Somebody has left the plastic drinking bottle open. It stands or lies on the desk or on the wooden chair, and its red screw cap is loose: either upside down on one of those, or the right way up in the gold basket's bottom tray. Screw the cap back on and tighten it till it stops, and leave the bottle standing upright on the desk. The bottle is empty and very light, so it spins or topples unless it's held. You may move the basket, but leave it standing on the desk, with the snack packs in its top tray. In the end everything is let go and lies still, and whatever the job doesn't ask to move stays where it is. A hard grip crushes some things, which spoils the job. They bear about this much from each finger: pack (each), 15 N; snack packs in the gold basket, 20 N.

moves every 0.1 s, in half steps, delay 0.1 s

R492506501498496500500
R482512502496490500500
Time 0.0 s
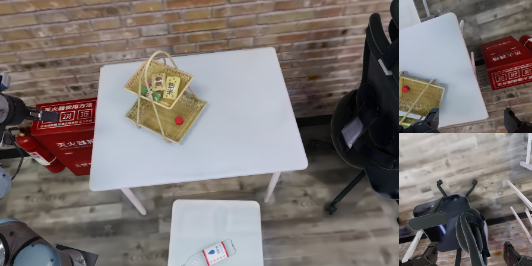C559 R662683311512588547402503521088 L372682381512587548402501522087

R460528502490478499500
R438544504484466497500
R406568504476448496500
R380586505469434495500 L502500500
R354604505463418491500 L518498500
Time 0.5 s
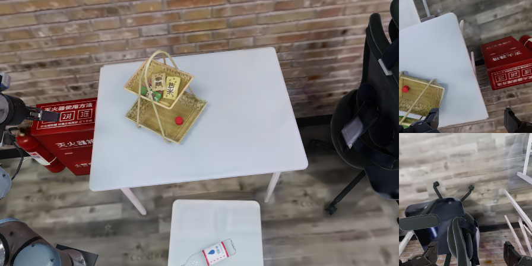C559 R653689312506591541400505504088 L372682381512587548402501522087

R336616505461408489500 L534496501
R324624506459402488500 L564494502500500500460
R318630504457398486500 L591488502500500500460
R316632504458396484500 L629486503500500500460
R314634505458394482500 L657482504
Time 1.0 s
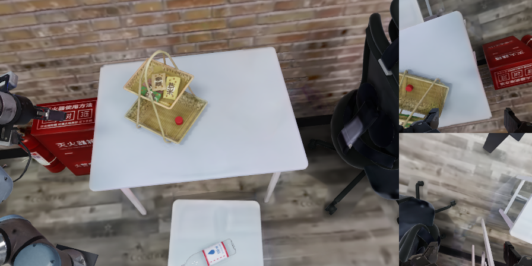C559 R628706313496598521411506455088 L380681381512587548402502522079

R314634505460392479500 L683480504500500500465
R314634505462392477500 L699478504500500500479
R314632505464392475500 L709476503500498500494
R314632505463392473500 L715476501
R314632505465392473500 L717476499502490502500
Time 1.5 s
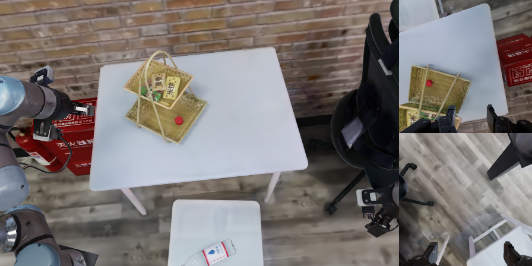C559 R600727314501600499449500414088 L408678382512587548402502521044

R314630509467392471500 L717474497504484502500
R314632509469392471500 L716474493506472503500
R312632509471394470500 L716472489508462503500
R312632507473402472500 L716472485510452505500
R311632503476410474500 L715472483512444505500
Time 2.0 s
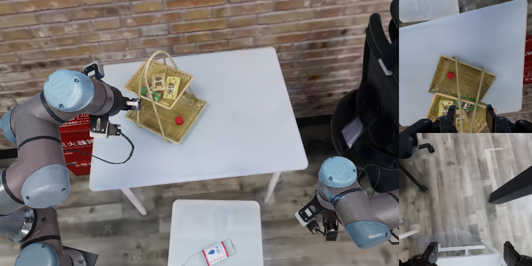C559 R572746316520597488502487401088 L440674381504586551400500508044

R311630497480424478500 L711474481514438505500
R309630493484438481500 L707478482515434507500
R308630485489456487500 L686496493515434507500
R308628481493470491500 L665514503515432507500
R307628477497482494500 L627548525515432507500
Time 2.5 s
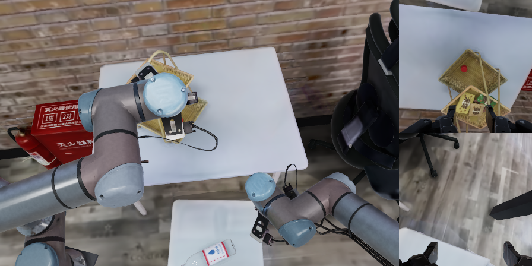C559 R544766315534593488533477409088 L471671380484582554403497475044

R305628473500490496500 L594576542515432507500
R305628471 L552612566515432507500
R304628469 L519638583515432507500
R304628469 L495658597515430507500
R304628469 L479670604515430507500
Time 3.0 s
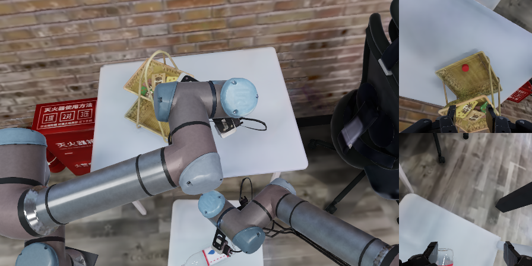C559 R515784311536593490537476410088 L481686388462577551418497443044

R310626469 L473674607515432507500
R317622470 L469674605513434507500
R337610472 L470656595510442505500
R355596475 L473640585510448505500
R386576480 L478612566508458503500
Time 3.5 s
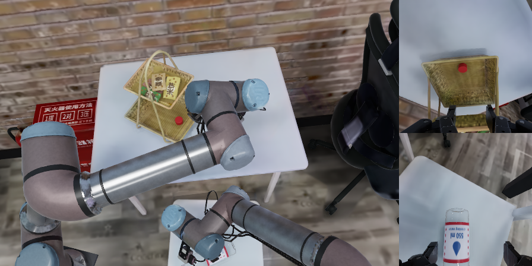C559 R488802307536593490537476410088 L477711403444573540442500419044

R412560484 L483588552506468503500
R441540489 L489558535504478502500
R465524493 L494536521502486502500
R480514496 L497520512500492500500
R490506497 L499512506
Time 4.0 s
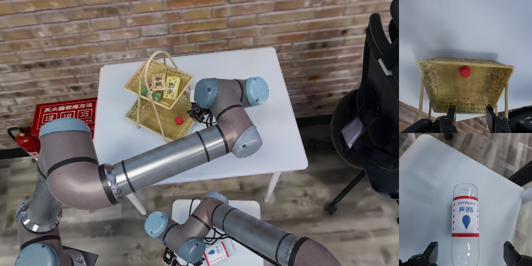C559 R477809306536593490537476410088 L475721409438571534453502412044

R494504499 L498506504
L498504502
hold
hold
hold
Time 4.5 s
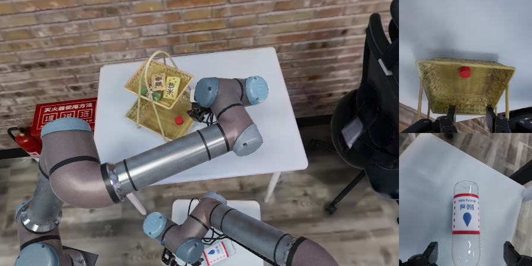C559 R477810305536593490537476410088 L475722410438571533454501411044

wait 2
R508518499 L498510502500502502500
R514536499 L494522505
R524562500 L489538509500504504500
R534584499 L485550511
R538596499 L481558516500504504500
R540600496 L479562516500506504500
R540600494 L480564518498506504500
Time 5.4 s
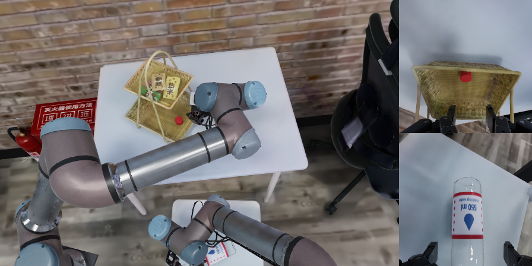C559 R480820305536593490537476410088 L474729411437570534453500412044

R540598494 L478564518498506504500
R537592493 L478564518498506504500
R537586493 L478566518498506504500
R532572493 L477566516
R528560496 L477566516
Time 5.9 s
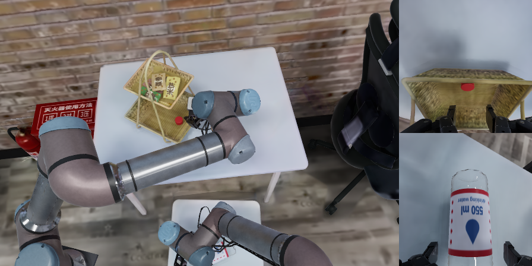C559 R485834304536593490537476410088 L471739414437569535450499413044

R520542496 L475558516
R514528499 L473552516
R510516499 L471542517
R506508499 L471538517502500502500
R504504502 L473532514
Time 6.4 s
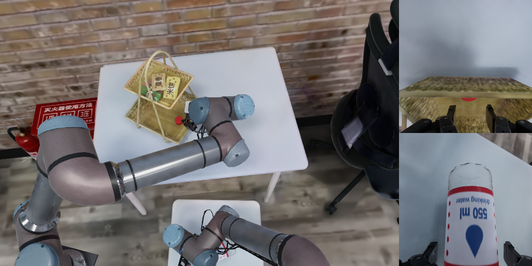C559 R488839303536593490537476410088 L467747416437569535450498414044

L475526514
L477522512
L479520512
L481518510
L481516510
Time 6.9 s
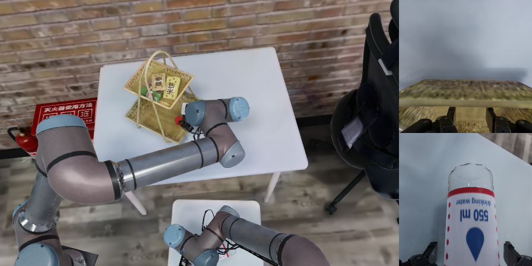C559 R488840303536593490537476410088 L464751418437569536450499414044

L481516510502500500500
L483514510
L485514509
R498498500 L485514507
L487514507500498498500
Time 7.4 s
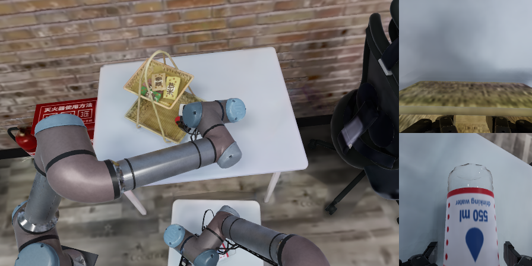C559 R488840303536593490537476410088 L461754420437568536450499413044

L487514507
L487514507
L486516505
L486516505
L488514505
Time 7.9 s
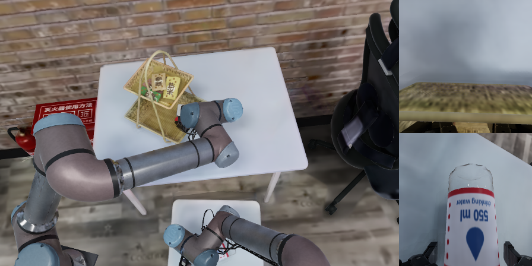C559 R488839304536593490537476410088 L459756421437569536451500413044

L492510503
L494508503
L496504500
L496504500
hold
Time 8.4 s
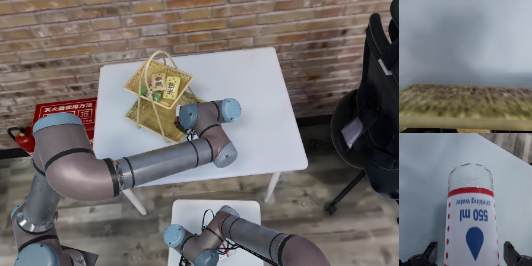C559 R488839303536593490537476410088 L458758421437569535451499413044

hold
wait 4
R500498500500500500460 L502498500500500500460
R498498500500500500460 L502498500500500498460
R498498500500500500460 L502498500500500498460
hold
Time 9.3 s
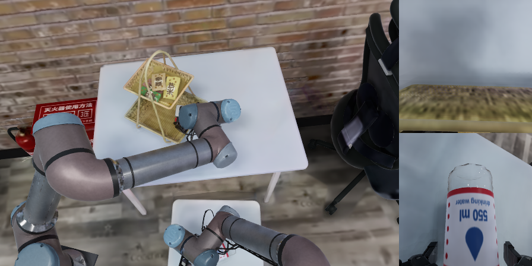C559 R488839303536593490537476410075 L458758421437569536451499413036

R498498500500500502460 L502498500500500500464
R498498502500500502460 L500498500500500500470
R498498502500500502460 L500498498500500500470
R500500502500500500460 L500498500500500500470
hold
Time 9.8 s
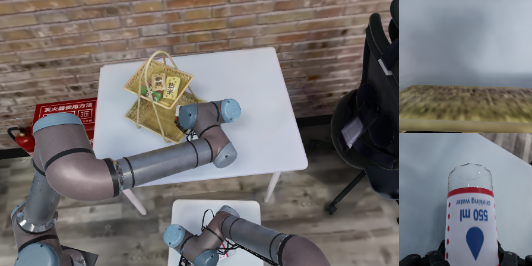C559 R488839303536593490537476410061 L458758421437569535450499413031

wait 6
L500500500
R500500498 L502498500
R500496498 L502496498
R500486500500502502490 L504492498
R500474502 L506490495
R501452510501506510490 L508486495
R503432516503508516490 L511484493
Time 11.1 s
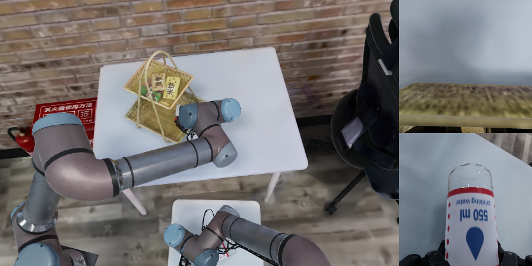C559 R488838304536593490536476410061 L459757421437569535451499413031

R504410528504514528490 L511482493
R507390537507518536490 L513482491500500502490
R508374549508526545490 L513480491
R511362559511530553490 L513480491
R512356567511534559490 L513480491
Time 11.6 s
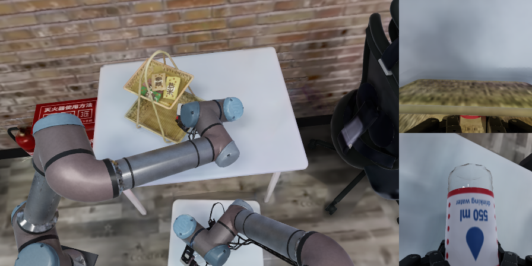C559 R489823309519598490531484406061 L460753420437569536451499413031

R514352571514536563490 L515480491
R515348573514536565490 L515480491
R515346573514536567490 L517480488
R515346573514536567490 L517480488
R517346573514536567490 L517480488500502500490
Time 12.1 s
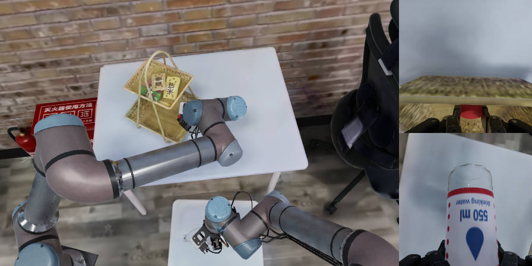C559 R491801320484599496515499401061 L463750419436568536450499413031

R517344575514536567490 L519478488
R517344575514536567490 L521476486
R517344575514536567490 L523470486498502500490
R517344575514536565490 L525466484
R519344573514536565490 L526456482
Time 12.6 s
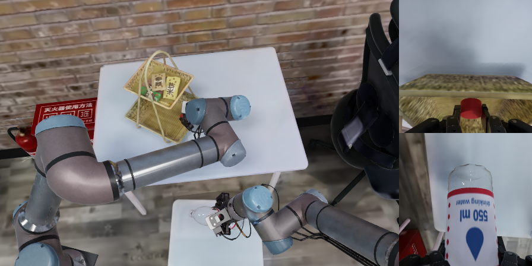C559 R493779332452587509495508400061 L465746417437568536450499414030

R519342573514538565490 L530448481
R519342573514538567490 L532434479
R519342573514536567490 L536422479498502500490
R521342572514536567490 L540408476498506500490
R521342572514536567490 L546398474496508498490
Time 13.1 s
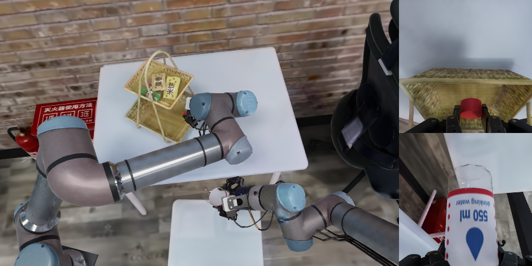C559 R495756344429565527472509405061 L470737415437569536449499414030

R521350576514534563490 L556388473494520497490
R523356580511532561490 L566380470491532493490
R524380590511528551490 L579376465489550491490
R525394600510524545490 L591374460487564487490
R526422616507518534490 L604374451487582487490
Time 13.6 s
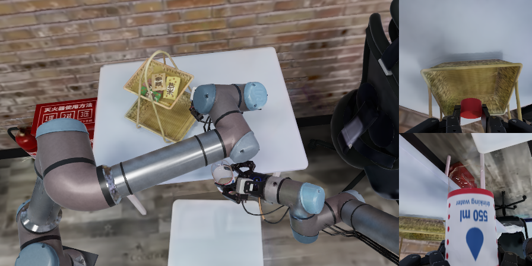C559 R498735356419539544454503412061 L480719410445572543436497423030

R527442628506512526490 L613376442489594487490
R528466638503508516490 L618382427493604489490
R529484642503504510490 L619384417497610490490
R528500632 L613400412503612494490
R525512618 L604414410510612497490
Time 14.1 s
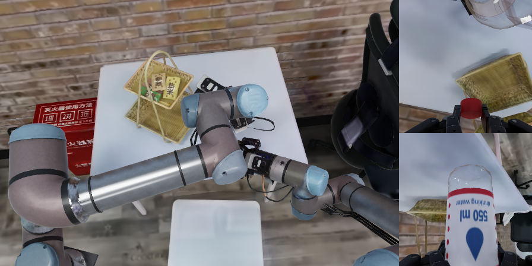C559 R503728376418529549449500414061 L497701401477577559406499465030

R520520595 L587440418516604499490
R515526573 L572460425520596500490
R510526547 L551486441520580500490
R507526530 L534504453518566500490
R503520516 L519512468514546501490
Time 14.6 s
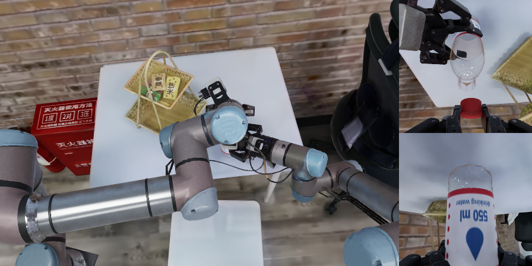C559 R505732389418529549448500414061 L509694390511572569401501514031

R501514508 L508516479510530501490
R500506502 L503512488506518499490
L501510494502510500490
L502506496
L502506498
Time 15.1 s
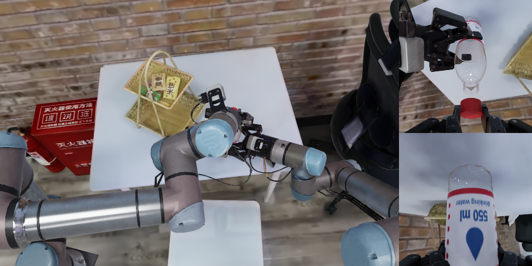C559 R505734389418529549448500414061 L510695388520569570404500527031

L500504498
L500504498
L500504500
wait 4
R500502500
R500504500
R500506500
R500508500
R500510500
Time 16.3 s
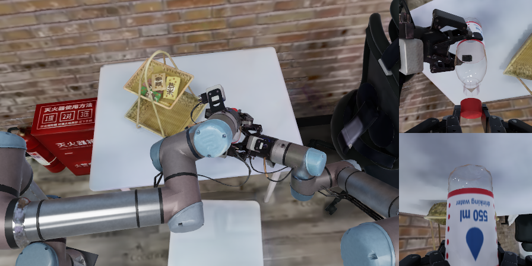C559 R505734389418528549449500414061 L510696387520569569404500528031

R500510500
R500510502
R500510502
R500510502
R500510502
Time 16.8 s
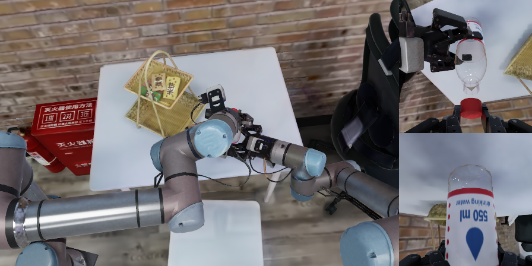C559 R505735389418529549449500414061 L510696387520570569404500528031

R500510500
R500508500
R500508500
R500510500
R500512500
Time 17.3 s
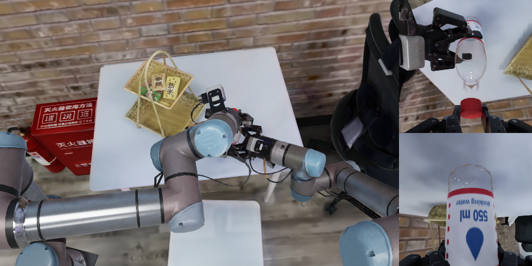C559 R505736389418528549449500414061 L510696387520569569404500528031

R500512500
R500512500
R500500500
hold
R500498500
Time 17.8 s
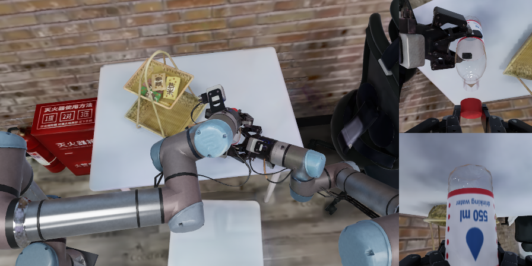C559 R505736389418528549449501414061 L510696388520569569404500528031

R500496500
R500494500
R500494502
R500496502
hold
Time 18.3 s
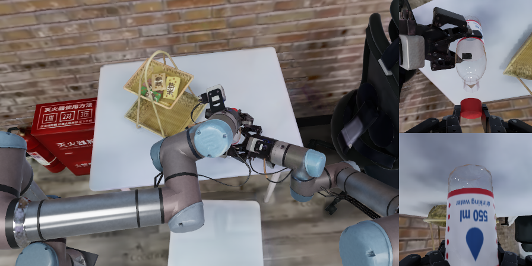C559 R505735389418529549449500414061 L510696388520569569404500528031

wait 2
L497506494
L495512490
L493520489
L493528487
L495530490
L495532494
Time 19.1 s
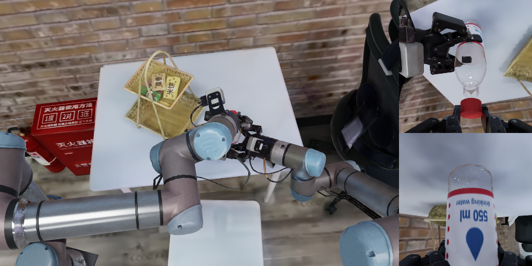C559 R505735389418529549449500414061 L509698386520570569404500528031

L498526496
L498522498
L500516498
L500514498
L500512498
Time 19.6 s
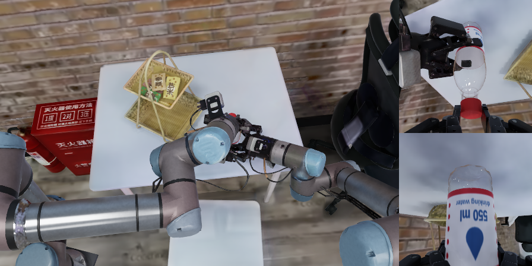C559 R505735389418529549449500414061 L509701386520569569404501528031

L500510498
L500508498
L500508498
L500508498
L500508498
L500510498
L500512498
L500514498
L500516498
L500514498
L500516498
L500514498
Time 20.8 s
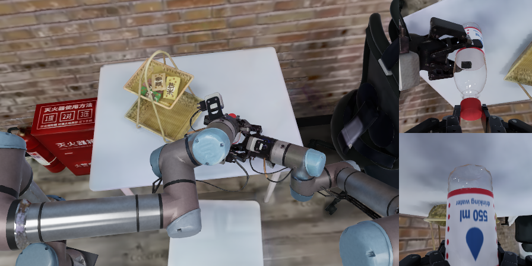C559 R505735389418529549449500414061 L509702386520569569404501528031

L500516498
L500516498
L500514498
L500514498
L500516498
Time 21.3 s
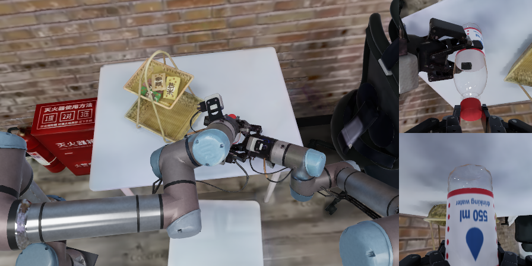C559 R505735389418529549449500414061 L509703386521569569404501528031

L500516498
L500518498
L500500500500500500490
hold
hold
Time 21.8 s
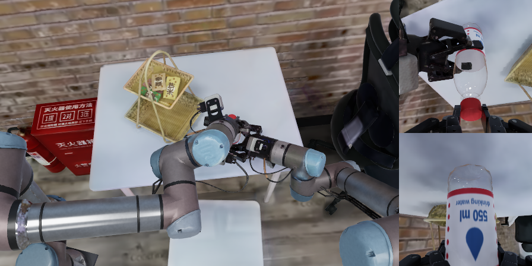C559 R505735389418529549449500414061 L509703386521569569404501527030

L500496500
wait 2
L500498500500500500515
L500498500500500500515
L500498500500500500515
L500498500500500500515
L500500500492500503515
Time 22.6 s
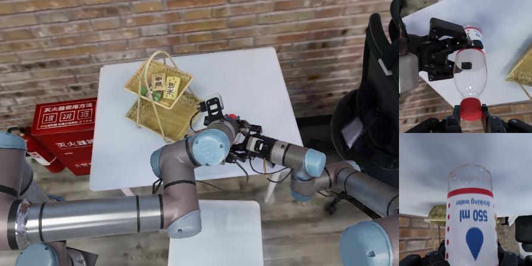C559 R505735389418529549449500414061 L509703386521569569404501527044

L500502500482500506500
L500506502463500511500
L500512502443500517500
L500516502428500523500
L498516500416500526500
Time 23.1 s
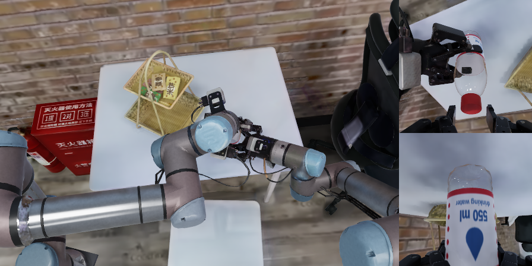C559 R505735389418529549449500414061 L509703386517581557404501528045

L496516498410500526500
L496514498408500528500
L496512498416500526500
L496510498426500523500
L496508498447498515500
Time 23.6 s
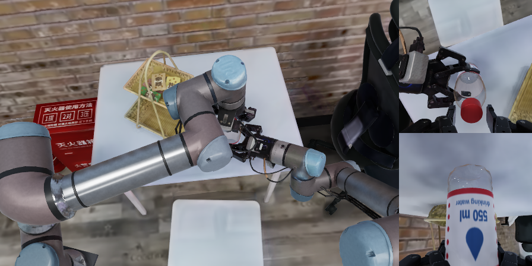C559 R505735389418529549449500414061 L509705386504599515404500528045

L498506500465498509500
L498504500480498506500
L500504500490500503500
L500504502
L500506502
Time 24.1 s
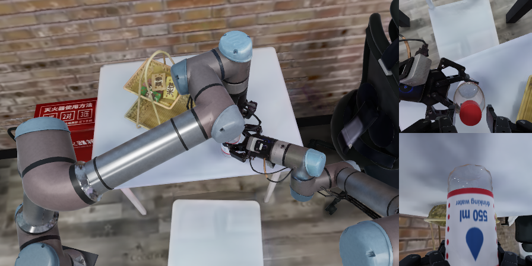C559 R505735389418529549449500414061 L509705386500600500404500528045

L500506502498500500460
L500504502500500500460
L500504500500500500460
hold
L500500500500500500464
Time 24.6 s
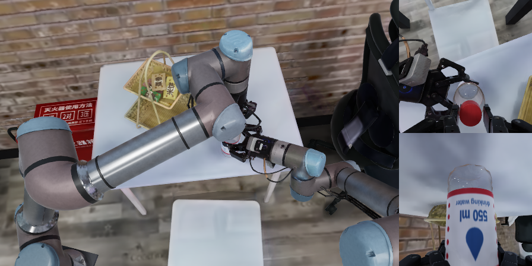C559 R505735389418529549449500414061 L509705386500600500404500528031

L500500500500500500470
L500500500500500500470
L500500500500500500470
hold
hold
L500502500
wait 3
L498504500500510502490
L498504500500520502490
L498504500500538502490
L498504500500552502490
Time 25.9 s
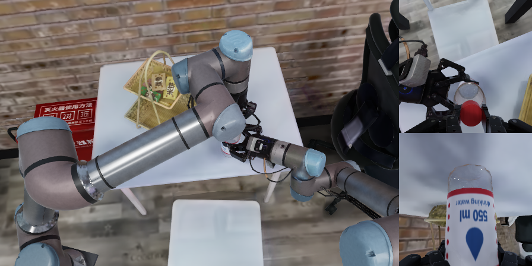C559 R505735390418529549448500414061 L509706386500600500405500533031

L500504498500568500490
L500504498500580500490
L500504498500590500490
L500504498500594500490
L500502498500598500490
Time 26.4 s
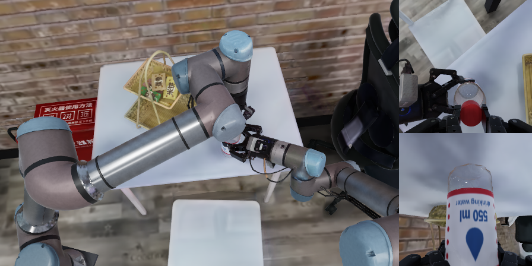C559 R505736389418529549448500414061 L509706386500600500425500566031

L500502498500598500490
L500500500500500500490
L500500500500500500490
L500498500500482500490
L500496500500484500490
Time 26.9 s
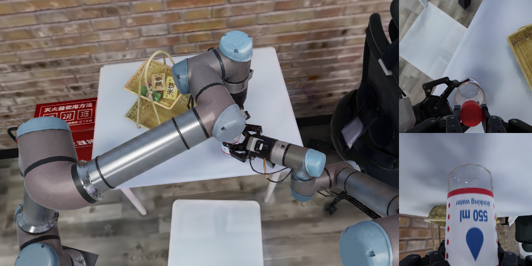C559 R505735389418529549449500414061 L509706386500600500443501582031

L500494500500490500490
L500492498
L500494498
L500494500
L500496500
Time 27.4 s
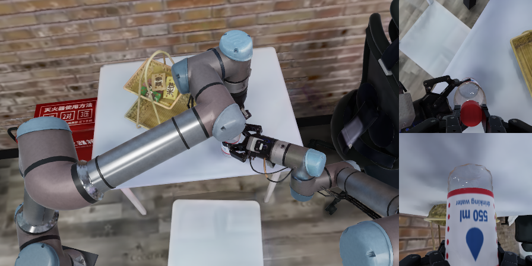C559 R505735389418528549449500414061 L509705386500600500440501580031

L500498500
L500500500
L500502500500510500490
L500504500500520500490
L500504500500538500490
L500506500500552500490
L500506500500562500490
L500500500500500500490
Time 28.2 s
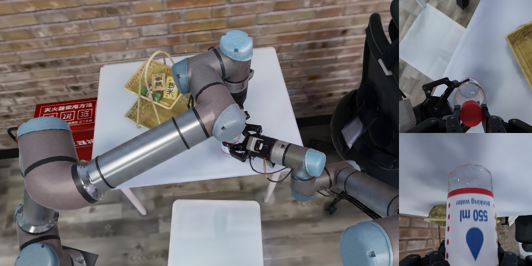C559 R505735390418529549448500414061 L509706386500600499454501589031

L500500500500500500490
L500500500500488500490
L500500500500492500490
hold
hold
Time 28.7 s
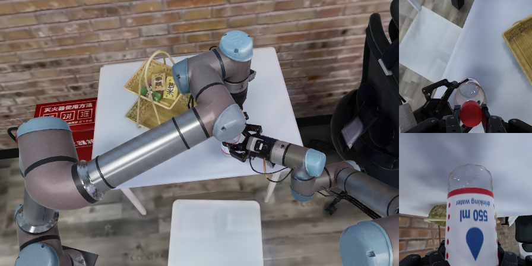C559 R505735390418529549448500414061 L509706386500600499454501589031

hold
L500498500
L500496500
L500496500
L500494500
L500492500
L500500500
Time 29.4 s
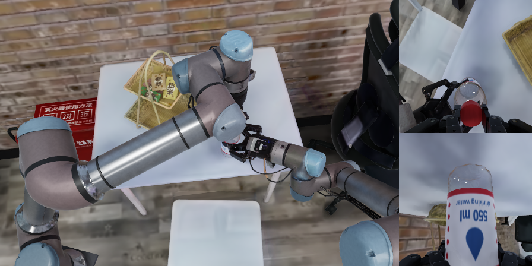C559 R505735389418528549449500414061 L509706386500600499453501588031

hold
hold
hold
hold
hold
hold
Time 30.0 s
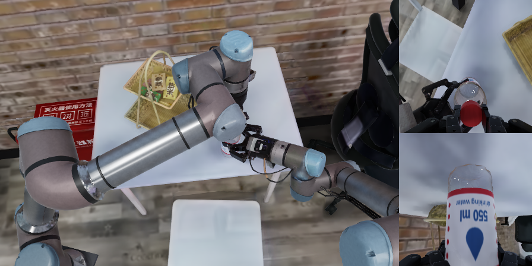C559 R505735389418529549449500414061 L509706386500600499453501588031

hold
L498498500500510500490
L498498500500520500490
L498498500500530500490
L498498500500536500490
L498498500500534500490
L498498500500528500490
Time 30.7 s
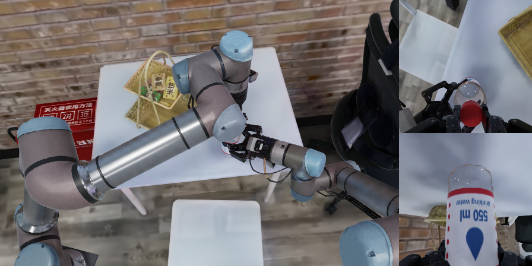C559 R505735389418529549448500414061 L509706386500600499464501593031

L498496500500520500521
L498496500500512500521
L498496500500506500521
L500496500500504500522
R498498500502500500527 L500488500500502500521
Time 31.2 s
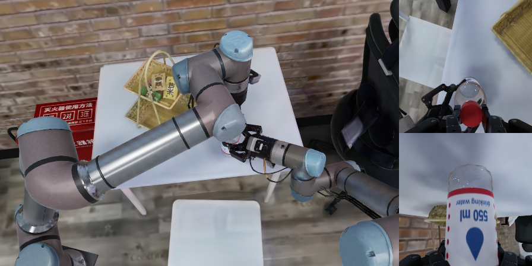C559 R505735389418529549448500414061 L509706386500600499472501596045

R498498500502500500527 L500480500500500500507
R500498500502500500527 L498460498
R500500500502500500527 L496442496
R506498497500500500524 L485424489
R512498495500500500508 L474410482
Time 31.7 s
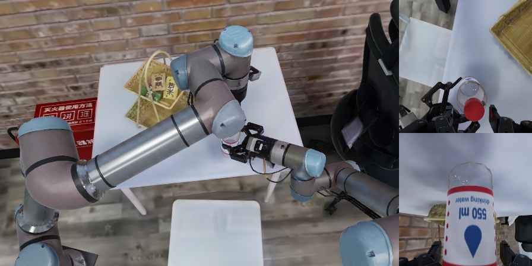C559 R505735389418528549449501414088 L509700386501600499473501596052

R531492483 L468410475
R550486471 L463412471
R574478455 L470426475
R591472444 L476446480
R595470441 L485466487
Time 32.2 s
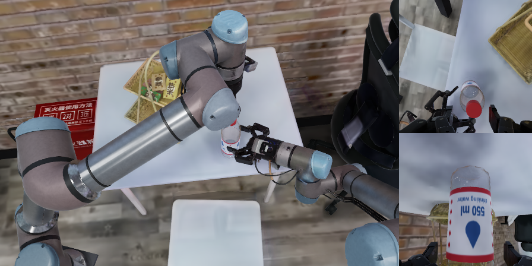C559 R512733386418528550449501414088 L504688383500600499472501596052

R593470443 L491480491
R572478455 L495490494
R549486469 L498494496
R530494481 L500496496
R517498490 L500496498
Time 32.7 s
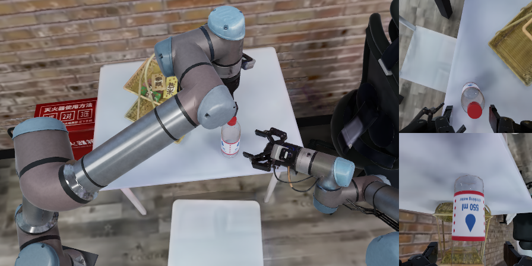C559 R523729379418528550449501414088 L503686382500600499472501596052

R510500495
R506502497
hold
hold
hold
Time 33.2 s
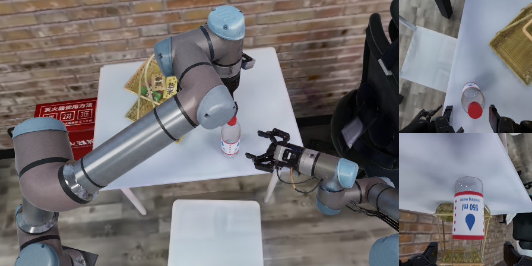C559 R524729378418528549449501414088 L503686382500600499472501596052

hold
hold
hold
hold
hold
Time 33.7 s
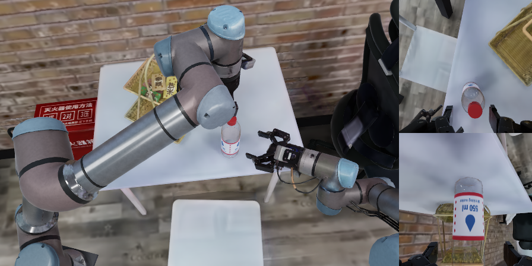C559 R524729378418528549449501414088 L503685382500600499472501596052

hold
hold
hold
hold
hold
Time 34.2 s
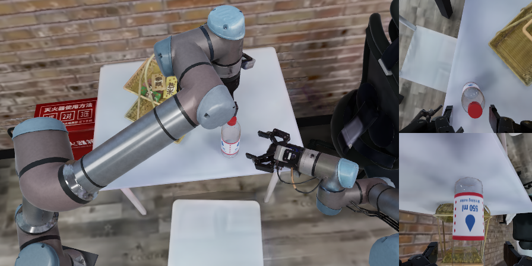C559 R524729378418528549449501414088 L503685382500600499472501596052

hold
hold
hold
hold
hold
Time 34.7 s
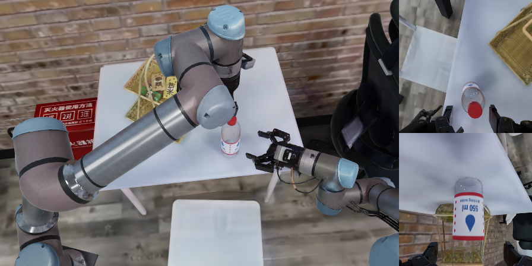C559 R524729378418528549449501414088 L503685382500600499472501596052

done
